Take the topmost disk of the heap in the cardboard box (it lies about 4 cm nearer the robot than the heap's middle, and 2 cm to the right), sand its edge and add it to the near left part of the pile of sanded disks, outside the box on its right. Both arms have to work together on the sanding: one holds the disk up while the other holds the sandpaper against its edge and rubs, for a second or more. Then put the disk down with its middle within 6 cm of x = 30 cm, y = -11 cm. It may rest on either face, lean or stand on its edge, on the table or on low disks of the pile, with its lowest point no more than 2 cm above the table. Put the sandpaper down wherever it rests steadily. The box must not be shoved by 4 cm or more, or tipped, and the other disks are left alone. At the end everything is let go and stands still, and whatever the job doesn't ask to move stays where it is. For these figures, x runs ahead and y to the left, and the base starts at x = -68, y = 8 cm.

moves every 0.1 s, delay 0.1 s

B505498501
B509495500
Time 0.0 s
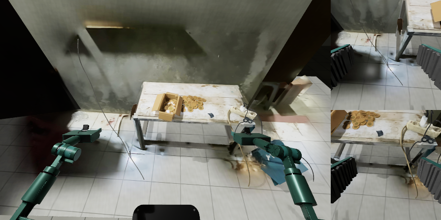C548 R610694374499569572600500501080e614643249 L381689376500565576600500500080e380642249 E500548

R500502499 B513493500
R500502500 B516491500
B516490500
B517490500
B517490500
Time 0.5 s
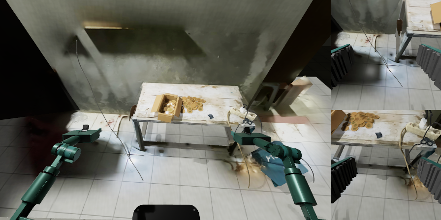C548 R610694375499569572600500501080e614643248 L381689376500565576600499500080e380642249 E500548

B517490500
B517490500
B516490500
B516490500
B516490500
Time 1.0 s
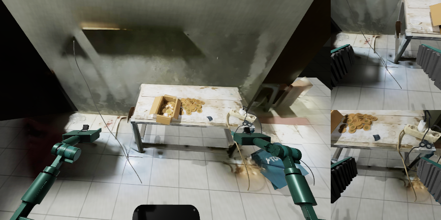C548 R610694374499569572600500501080e614643248 L381689376500565576600499500080e380642249 E500548

B517490500
B517490500
B517490500
B517490500
B517490500
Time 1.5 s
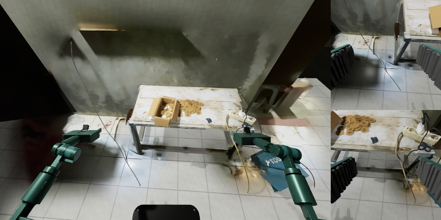C548 R610694374499569572600500501080e614643248 L381689376500565576600499500080e380642249 E500548

B516490500
B516490500
B516490500
B517490500
B517490500
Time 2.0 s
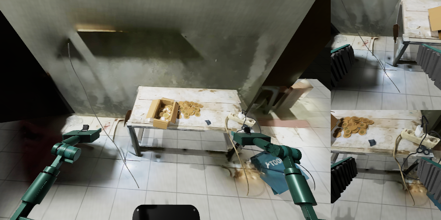C548 R610694374499569572600500501080e614643248 L381689376500565576600499500080e380642249 E500548

B517490500
B517490499
B517490500
B517490500
B517490500
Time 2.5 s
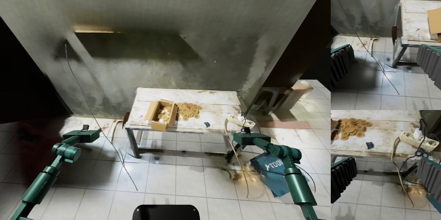C548 R610694374499569572600500501080e614643248 L381689376500565576600499500080e380642249 E500548

B516490500
B516490500
B516490500
B517491500
B517491500
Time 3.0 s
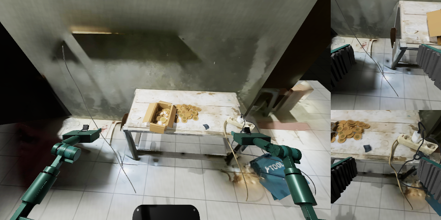C548 R610694374499569572600500501080e614643248 L381689376500565576600499500080e380642249 E500548

B517490500
B517490500
B517490500
B517490500
B516490500
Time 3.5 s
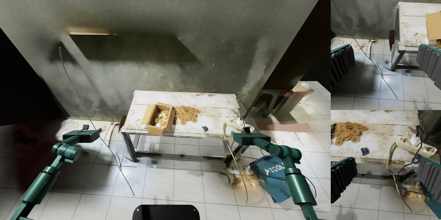C548 R610694374499569572600500501080e614643248 L381689376500565576600499500080e380642249 E500548

B516490500
B516490500
B517490500
B517490500
B517490499
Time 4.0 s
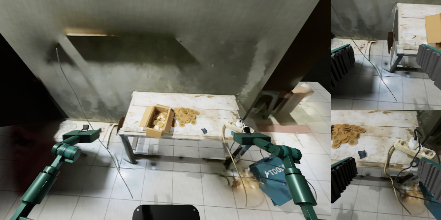C548 R610694374499569572600500501080e614643248 L381689376500565576600499500080e380642249 E500548

B517490499
B516490500
B516490500
B516490500
B517490500
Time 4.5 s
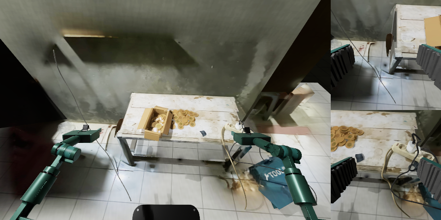C548 R610694374499569572600500501080e614643248 L381689376500565576600499500080e380642249 E500548

B517490500
B517490500
B517490500
B517490500
B517490500
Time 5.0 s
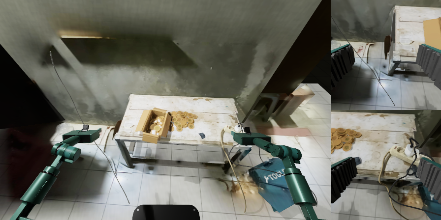C548 R610694374499569572600500501080e614643248 L381689376500565576600500500080e380642249 E500548

B517490500
B516490500
B516490500
B516490500
B517491500
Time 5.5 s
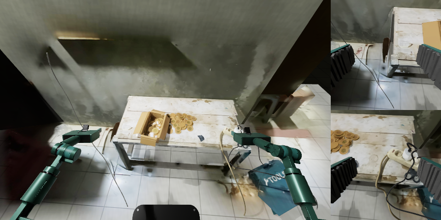C548 R610694374499569572600500501080e614643248 L381689376500565576600500500080e380642249 E500548

B517491500
B517490499
B517490500
B517490500
B517490500
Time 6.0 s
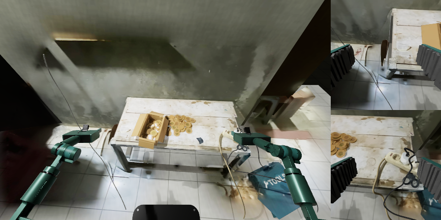C548 R610694374499569572600500501080e614643248 L381689376500565576600500500080e380642249 E500548

B516490500
B516490500
B516490500
B517490500
B517490500
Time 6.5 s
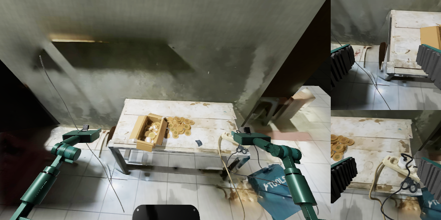C548 R610694374499569572600500501080e614643248 L381689376500565576600500500080e380642249 E500548

B517490500
B517490500
B517490500
B517490500
B516490500
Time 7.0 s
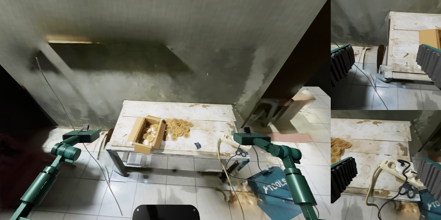C548 R610694374499569572600500501080e614643248 L381689376500565576600500500080e380642249 E500548

B516490499
B516490500
B517490500
B517490500
B517490500
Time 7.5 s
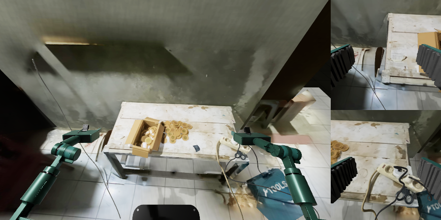C548 R610694374499569572600500501080e614643248 L381689376500565576600500500080e380642249 E500548

B517490500
B517490500
B517490500
B516490500
B516490500
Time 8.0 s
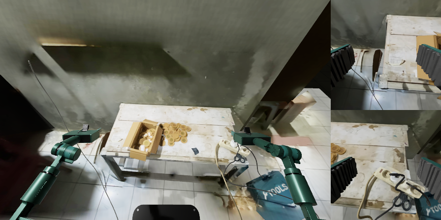C548 R610694374499569572600500501080e614643248 L381689376500565576600500500080e380642249 E500548

B516491500
B517491499
B517490500
B517490500
B517490500
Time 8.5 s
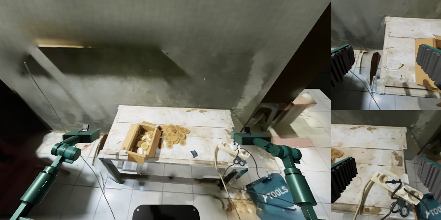C548 R610694374499569572600500501080e614643248 L381689376500565576600499500080e380642249 E500548

B517490500
B517490500
B516490500
B516490500
B516490499
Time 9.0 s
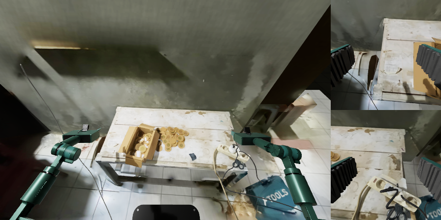C548 R610694374499569572600500501080e614643248 L381689376500565576600500500080e380642249 E500548

B517490500
B517490500
B517490500
B517490500
B517490500
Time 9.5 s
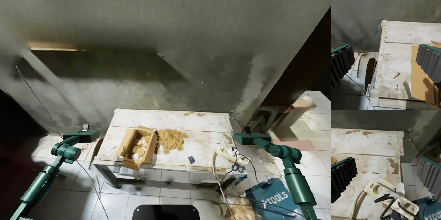C548 R610694374499569572600500501080e614643248 L381689376500565576600500500080e380642249 E500548

B516490500
B516490499
B516490500
B517490500
B517490500
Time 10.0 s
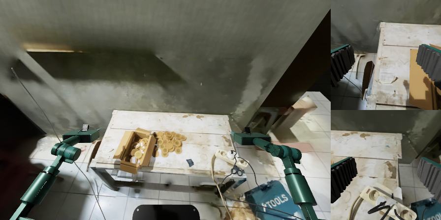C548 R610694374499569572600500501080e614643248 L381689376500565576600500500080e380642249 E500548

B517490500
B517490500
B517490500
B517490500
B516490500
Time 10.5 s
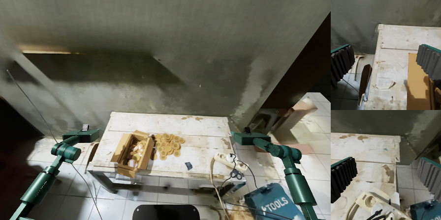C548 R610694374499569572600500501080e614643248 L381689376500565576600500500080e380642249 E500548

B516490500
B516491500
B517491500
B517491499
B517490499
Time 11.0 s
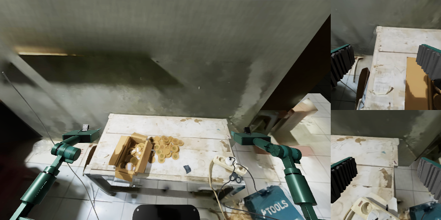C548 R610694374499569572600500501080e614643248 L381689376500565576600500500080e380642249 E500548

B517490500
B516490500
B516490500
B516490500
B517490500
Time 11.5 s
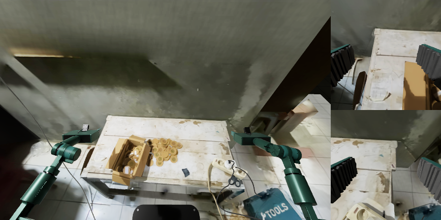C548 R610694374499569572600500501080e614643249 L381689376500565576600500500080e380642249 E500548

B517490500
B517490500
B517490500
B517490500
B517490500
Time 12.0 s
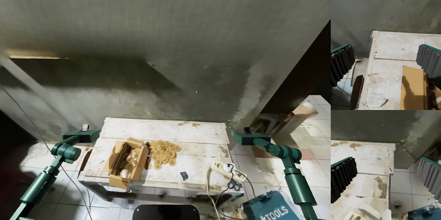C548 R610694374499569572600500501080e614643248 L381689376500565576600500500080e380642249 E500548

B517490500
B516490499
B516490500
B516490500
B517490500
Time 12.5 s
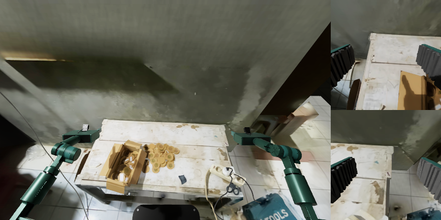C548 R610694374499569572600500501080e614643249 L381689376500565576600500500080e380642249 E500548

B517490500
B517490500
B517490500
B512493500
B508495500
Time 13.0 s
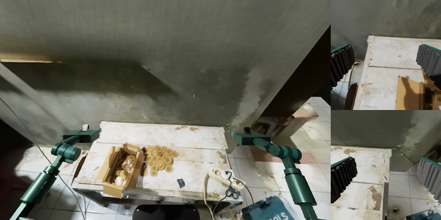C548 R610694374499569572600500501080e614643248 L381689376500565576600500500080e379642248 E500548

hold
hold
hold
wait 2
L508509494497502502500e502500499
L529529477490509506500e508501497
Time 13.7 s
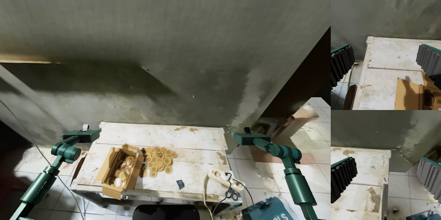C548 R610694374499569572600500501080e614643248 L382690375500566576600500500080e380642248 E500548

L552550454481518511500e515501494
L567561432475525515500e520501492
L570560417473530516500e523500490
L564550411474532516500e523500489
L553536416477531515500e521499490
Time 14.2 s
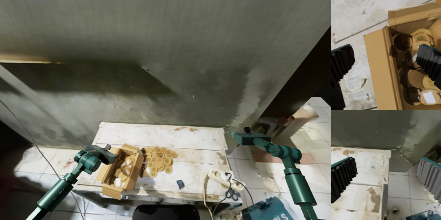C548 R610694374499569572600500501080e614643248 L412717343506591542588515454080e389642245 E500548

L538524430482525511500e518499491
L520511458490515506500e510499494
L508504485497506502500e504500498
L501501497
hold
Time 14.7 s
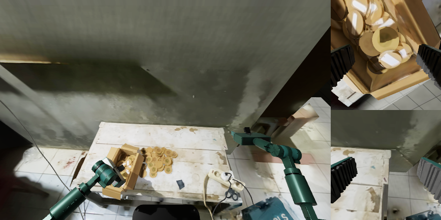C548 R610694374499569572600500501080e614643249 L426726318503598519567512426080e395642242 E500548

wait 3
R493509496498500501500e497500500
R471531486492499503500e488501502
R441555471485498506500e476502504
R413570455480497506500e466501506
R394572440477494504500e459499508
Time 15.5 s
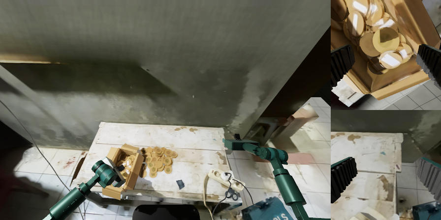C548 R593711365495580560600506501080e607643250 L426726319503598519566513426080e395642242 E500548

R382563429477490502500e454497509
R384548424480488498500e453494510
R398532426484487495500e456492509
R415517435490485493500e460490508
R434507449494486493500e466490506
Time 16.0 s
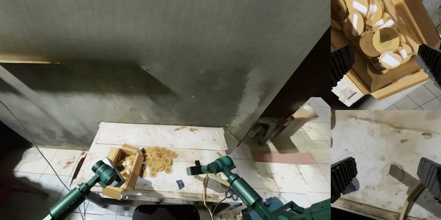C548 R536739327490596526598506517080e585640254 L426726319503598519566513426080e395642242 E500548

R454501465498489494500e474491506
R474499480500494496500e485495502
R490499494500497498500e494498501
R498499500
hold
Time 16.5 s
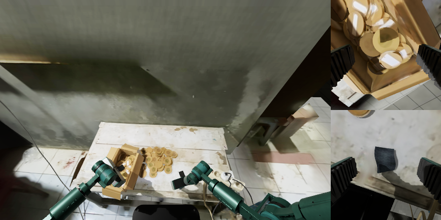C548 R519740313494598521595499530080e574637256 L426726319503598519566513426080e395642242 E500548

hold
hold
R499502500500499500480 L500502501500500500480
R499503500500498500480 L500504502499499500480
R499503500500498500489 L500504502499499500489
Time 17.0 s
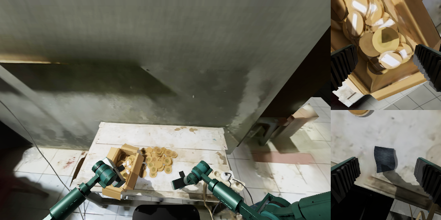C548 R519740313494598521595499531068e574637256 L426726318502598519566513426067e395642242 E500548

R499502501500498500500e507501508 L500503502
R499502501500498500500e509501510 L500504501e490501507
R500503501501498500500 L500504502e488501508
R499503500501498500500 L499504502
R499503500500498500500 L500504502
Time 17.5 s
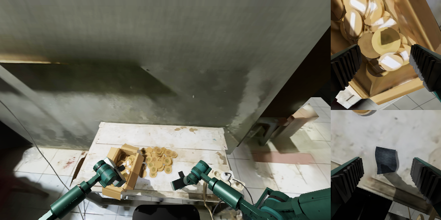C548 R518741313493597521594499535062e576637260 L426728319502598518567512426061e393642245 E500548

R499503500500498500500 L500504501
R499503501500498501500e506500509 L500504501
R500503501e507500510 L499503501
R501503501 L500503501e493500506
R500504500 L500503501e492500507
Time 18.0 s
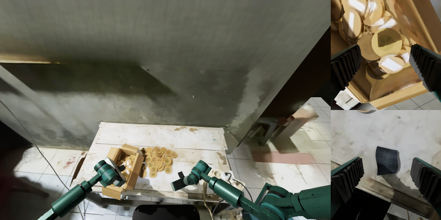C548 R518743314492597521593500538062e577637262 L426730320502598518567512426061e393642246 E500548

R500504500 L499503501
R499504500 L499503501
R500504500 L500503500
R500504501e501499508 L500503500
R500504501e501498509 L500503501
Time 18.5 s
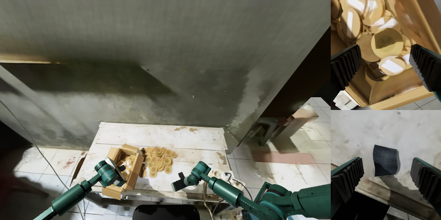C548 R518745313492597521593500538062e577636263 L426732320502598518567512426061e391642248 E500548

R501504501 L500503501
R500504500 L500503500
R500503500 L500502500
R500503500 L500502501e495500505
R500504500 L500503501e494500506
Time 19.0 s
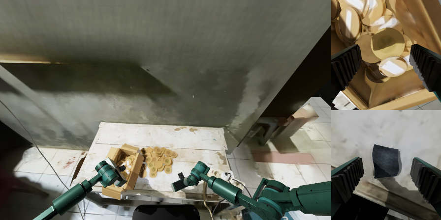C548 R518747314492597521593500538062e576636266 L426733321502598518567512426061e391642248 E500548

R500504500 L499504501
R499504500e499498508 L500504501
R500504500e499497509 L500504501
R500504501 L500504501
R500504501 L500503500
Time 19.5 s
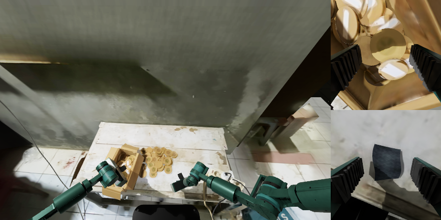C548 R518749313492597521593500538062e575635268 L426735321502598518567512426061e390642250 E500548

R499502500 L500502500
R499501501
R500502500
R500502500
R500503500
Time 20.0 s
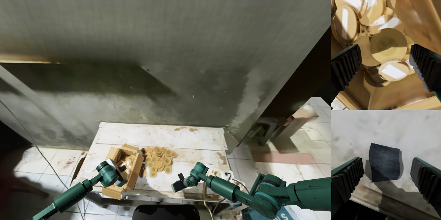C548 R518750314492597521593500538062e575634270 L426735321502598518567512426061e390642250 E500548

R500503501
R500502500
R499502500 Le495500504
R499502500e498497508 Le495500504
R500502500e499497508
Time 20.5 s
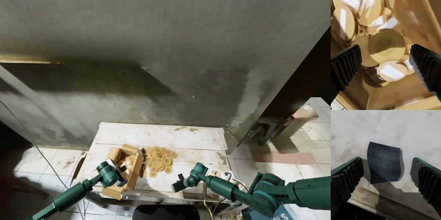C548 R518752314492597521593500538062e573633271 L426736321502598518567512427061e389642251 E500548

R500502501
R500502501
R500500500
R500500500
R501501500
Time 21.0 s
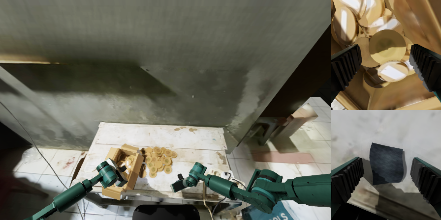C548 R517752314492597521593500537062e573632273 L426736321502598518567512426061e389642251 E500548

hold
hold
L501502500
L501504500
L501503500
L500502501
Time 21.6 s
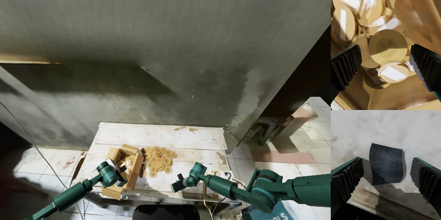C548 R517752314491597521593500538062e573632273 L426736321502598518567512427061e389642252 E500548

L500504501
L500505501
L501504500
L501503500
L500503501
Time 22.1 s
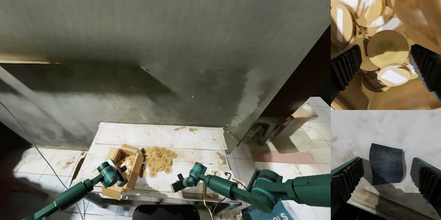C548 R517752314491597521593500538062e573632273 L426738322502598518567512427061e389642252 E500548

L499504501
L500503500
L500503500
L500503501
L501502501
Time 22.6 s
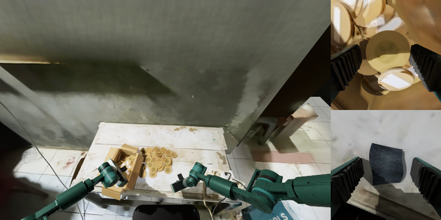C548 R517752314491597521593500538062e573632273 L426740322502598518567512427061e390642253 E500548

L500500500
hold
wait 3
R501501500500500500495 L500501500500500500495
R501501500500500500495 L500501500500500500495
R500500500500500500493 L500501500500500500493
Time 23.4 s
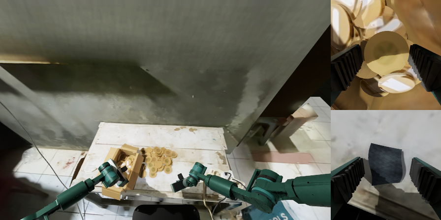C548 R518752314492597521593500537059e573632273 L427740322503598518567512427058e390642253 E500548

R499500500500500500493 L500501500500500500493
R500500500500500500493 L500500500500500500493
R500500500500500500493 L500500500500500500495
R500501500500500500493 L500501500500500500495
R500500500500500500493 L500501500500500500507
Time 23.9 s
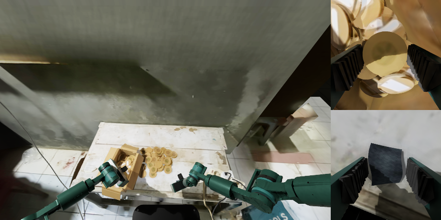C548 R518752314492597521593500537048e573632273 L427740322503598518567512427054e390642253 E500548

R500500499500500500493
R500500500500500500493
R500500499500500500493
R500500500500500500493
R500501500500500500493
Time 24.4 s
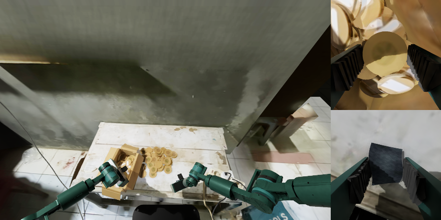C548 R518752314492597521593500537039e573633272 L427740322503598518567512427054e390642253 E500548

R500500501500500500493
R500500500500500500495
R500500500500500500495
R500496500500500500505 L501497505500500500505
R500491500 L502494510
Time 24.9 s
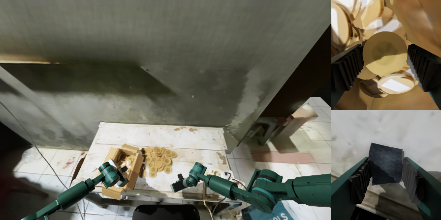C548 R518752314492597521593500537039e574633272 L427740322503598518567512427054e390642254 E500548

R500482499 L503489512
R500475499 L502485512
R489464502498501507500 L500476506
R480455504496503513500 L499468501
R478455504496503515500 L508468499501503496500
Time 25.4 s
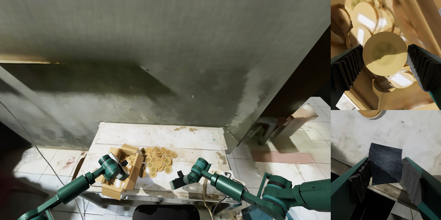C548 R514737314485597519593507536039e583637268 L428730328503598519567512426054e390641256 E500548

R477458504495503515500 L514471496502506492500
R481465504496503512500 L522476494502508488500
R484471503497502510500 L527480493502510486500
R484474503497502510500 L530481494503510485500
R485474503497502510500 L530481494503510485500
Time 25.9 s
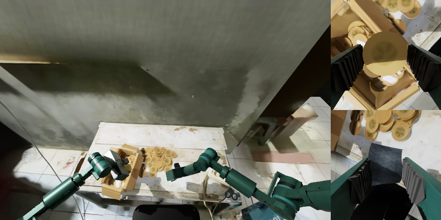C548 R503717316463592513590532530039e591638269 L439716325524595521557503418054e384642251 E500548

R485473503497502509500 L529481493503510486500
R485473503497502509500 L529481493503510485500
R484473503497502510500 L529481494503510485500
R485474503497502510500 L529481494502510485500
R485474503497502510500 L529481494503510485500
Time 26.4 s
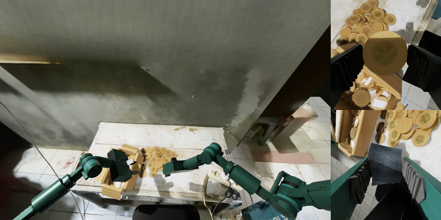C548 R495703317447584510584549524039e593638270 L455706322554582518539495408054e378641249 E500548

R485473503497502510500 L530480494503510485500
R484473503497502509500 L529480494503510486500
R484472503497502509500 L529480494503510485500
R484472503497502510500 L529480494502510485500
R484473503497502510500 L530479494502510485500
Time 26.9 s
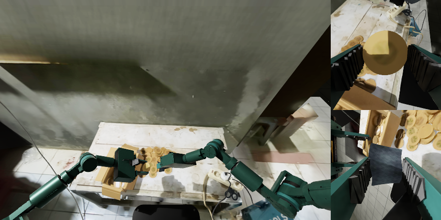C548 R487688319434574507574565518039e593638270 L470695318577563510518493402054e375641253 E500548

R491485501499501505500 L517488497501506491500
R498496500 L504497500
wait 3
R498501499
R497502499
R497503499
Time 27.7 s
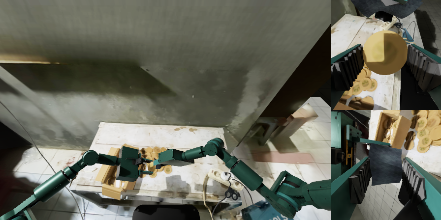C548 R483682320429570507570570516039e593638270 L476691318584554505511493401054e375640256 E500548

R497503500
R499502500
R499502499
R497502499
R497503499
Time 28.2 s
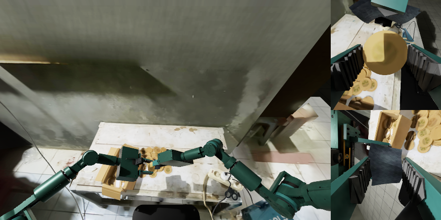C548 R482684320429570507570570516039e592638270 L476691318584554505511493401054e375640256 E500548

R497503499
R497503499
R497502499
R497502499
R497503499
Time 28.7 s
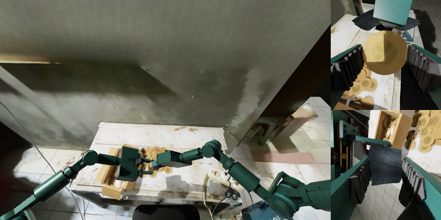C548 R481685319429570507570570516039e591638270 L476691318584554505510493401054e375640256 E500548

R498502500
R498502499
R497503499
R500500500
R500500500
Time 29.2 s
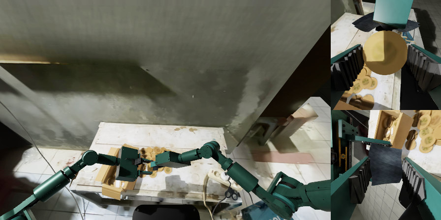C548 R480686320429570508570570516039e590638269 L475692318583555505511492401054e375640256 E500548

hold
R501500500
R501499499
R501499500
R501499500
R500500503
R499501507
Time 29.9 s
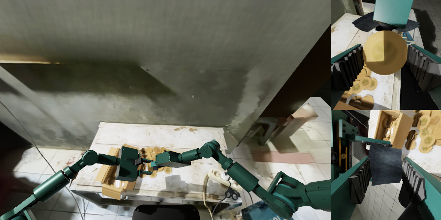C548 R480686320429570507570570516039e590638270 L476691318584555505511492401054e375640256 E500548

R498500507
R499500507
R500500500
R501500493
R502501490
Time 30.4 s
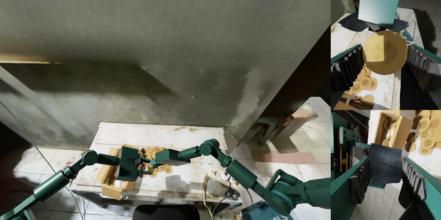C548 R480686322429570508570570516039e589637271 L476691318584554505511492401054e375640256 E500548

R502500489
R502501489
R502501490
R500501499
R498501506
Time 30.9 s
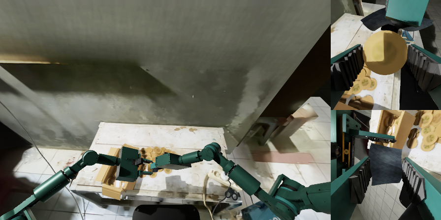C548 R480685317428569508569570516039e590639268 L476692317584555504510492401054e375640256 E500548

R498501509
R498500510
R498500511
R498500510
R500500501
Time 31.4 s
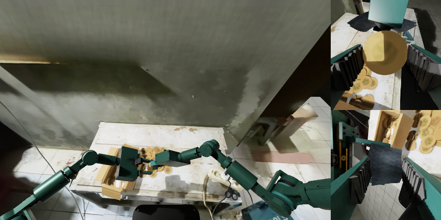C548 R479686321429570507570570516039e589638271 L475692318583555505511493401054e375640256 E500548

R502500493
R503500491
R502500489
R502501489
R502501490
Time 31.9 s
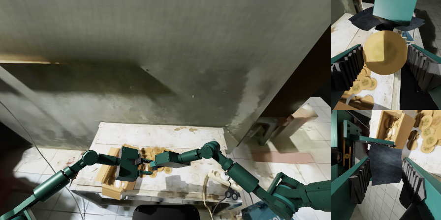C548 R479685319428569508569570516039e590638269 L476691317584555504510492401054e375640256 E500548

R501501498
R499501505
R498501507
R499501507
R510490507
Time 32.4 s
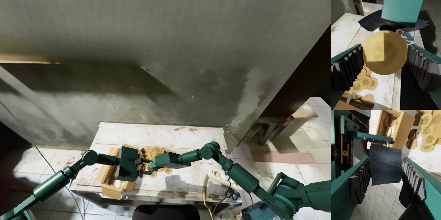C548 R479686319428569507569570516039e590638269 L475692318583555505511493401054e375640256 E500548

R521479506
R515487504
R503498500
hold
R499501500
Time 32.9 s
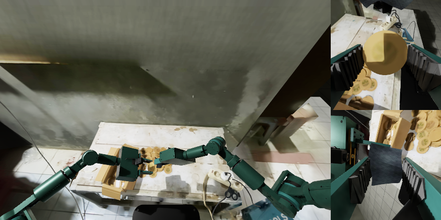C548 R485680321428569508570570516039e594638271 L476691318584554505511492401054e375640256 E500548

R500500500
R500500500
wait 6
R501505501500501499500e499500500
R504518505501502496500e496500499
R509534509502503491500e492500498
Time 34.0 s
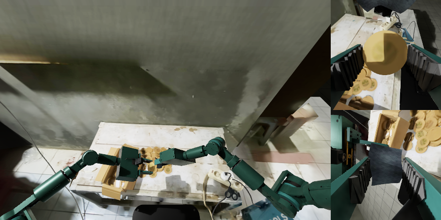C548 R485683321430571508571569515039e593638270 L476691318584554505511492401054e375640256 E500548

R515549511503503487500e488499498
R520558510503503484500e486499498
R526565506504502482500e484498497
R530566500504499480500e483498496
R532564494504497479500e482497496
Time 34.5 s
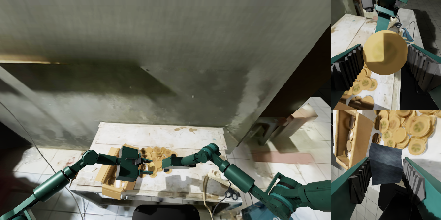C548 R496713325453587516588545516039e587638269 L476691318584554505511492401054e375640256 E500548

R532559488504495480500e483497496
R531552485504493482500e484497495
R529544482504491483500e485497495
R525536481503490485500e487497496
R518526484503491489500e489497497
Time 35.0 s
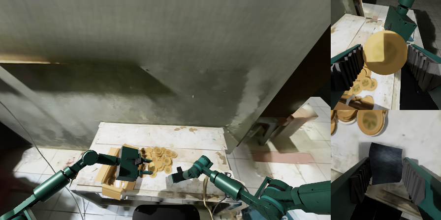C548 R513742318484597520595510529039e578636267 L476691318584554505511492401054e375640256 E500548

R512517487502493493500e492498497
R507510492501496496500e495499498
R502503497e497499500
hold
hold
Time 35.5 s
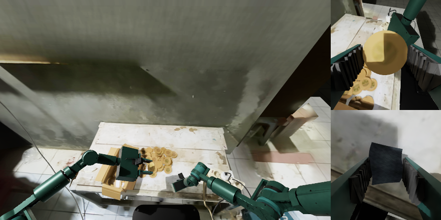C548 R518749314492597521593500537039e575635266 L476691318584554505511492401054e376640257 E500548

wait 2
L501506499499499502500e502500500
L505521498496498505500e509501504
L508539497492497509500e517501511
L509553496489496514500e524500517
L507561496490495518500e530498520
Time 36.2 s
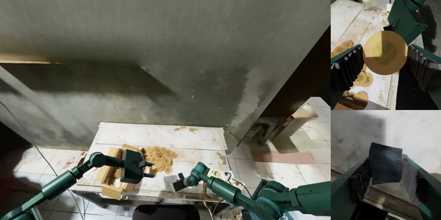C548 R518748314492597521593500537039e575635266 L478704316577563502515484402054e381640260 E500548

L502564498492494521500e534496521
L495561502494494522500e536494522
L487555509498494523500e536492522
L481545516502494522500e534490519
L479533522504494520500e531490516
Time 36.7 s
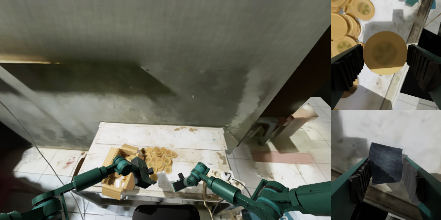C548 R518748314492597521593500537039e575635266 L475736317546589501535483408054e398637270 E500548

L480522525505495516500e527490514
L483513522505497511500e519492510
L491505514504498506500e510496505
L497501505502499503500e504499502
hold
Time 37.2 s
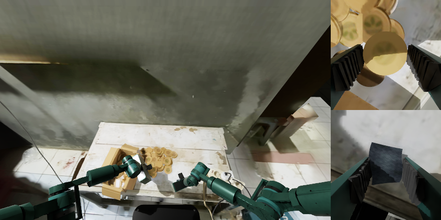C548 R518748314492597521593500537039e575635266 L467745327525596511543499410054e409634276 E500548

hold
hold
hold
R500502501 L500502500
R500503500 L501503501
R500503500 L501504501
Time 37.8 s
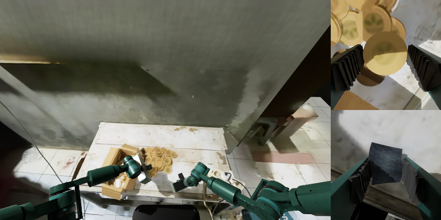C548 R518749314492597521593500538039e575635266 L467745327524597511544499410054e410633276 E500548

R499502500 L501504500
R500503500 L501504500
R500503500 L501504500
R500502501e500498508 L501504500500501499500
R499502501e499497509 L500504501
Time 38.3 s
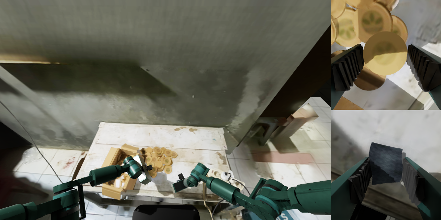C548 R518750313492597521593500537039e574635267 L467747327524596511543499410054e413632277 E500548

R500503502 L500504501
R500503500 L501503500
R500502500 L501503500
R500503500 L501504500
R500502500 L501502501
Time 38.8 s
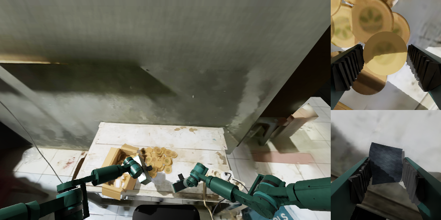C548 R518752314492597521593500537039e573634270 L467750327525596511543499410054e416631278 E500548

L500500500
L500500500
R500499499
hold
R501500500500500500518 L500500500500500500514
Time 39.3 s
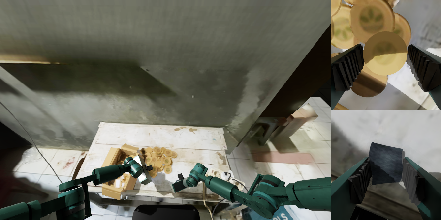C548 R517752314491597521593500537039e573633270 L467750328525596511543499410054e417630278 E500548

R500500500500500500518 L500500500500500500512
R500501500500500500511 L500500500500500500506
hold
hold
hold
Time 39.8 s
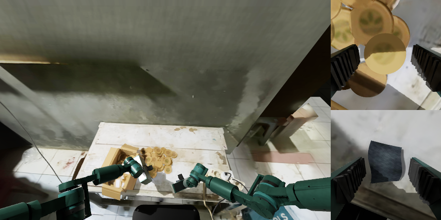C548 R518752313491597521593500537056e574634269 L468749328525596511543499410066e416631278 E500548

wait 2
R500488500 L500489500
R501476499 L499477500
R504462498 L495462498
R508452495 L489453494
R511451491 L491448495
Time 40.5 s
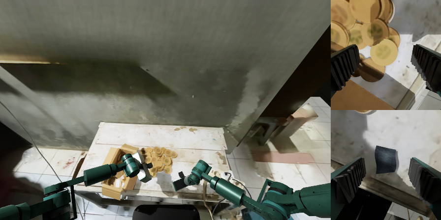C548 R518738313491597522593500537056e581638264 L468736327526596511542499409066e403635276 E500548

R509448494 L488449495
R505471497 L494471497
R500494500e504500504 L497495500
hold
hold
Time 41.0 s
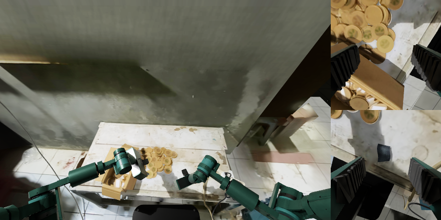C548 R521723311491597521593500537056e590640260 L464720326525596511542499409066e391637275 E500548

hold
hold
hold
hold
hold
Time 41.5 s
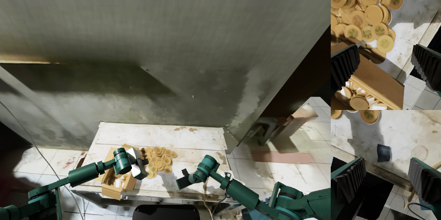C548 R521723311491597521593500538056e590640261 L464720326525596511542499409066e391637275 E500548

hold
hold
hold
hold
hold
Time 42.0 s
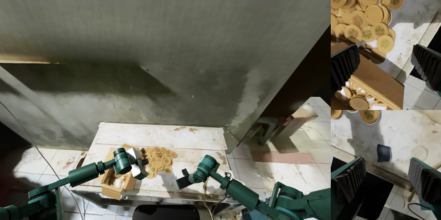C548 R521723311491597521593500537056e590640261 L464720326525596511542499409066e391637275 E500548

hold
hold
hold
hold
hold
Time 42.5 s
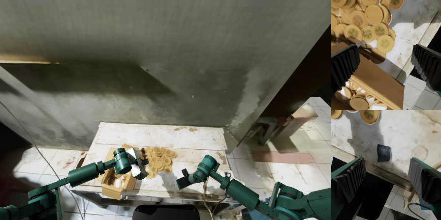C548 R521723311491597521593500537056e590640261 L464720326525596511542499409066e391637275 E500548

done
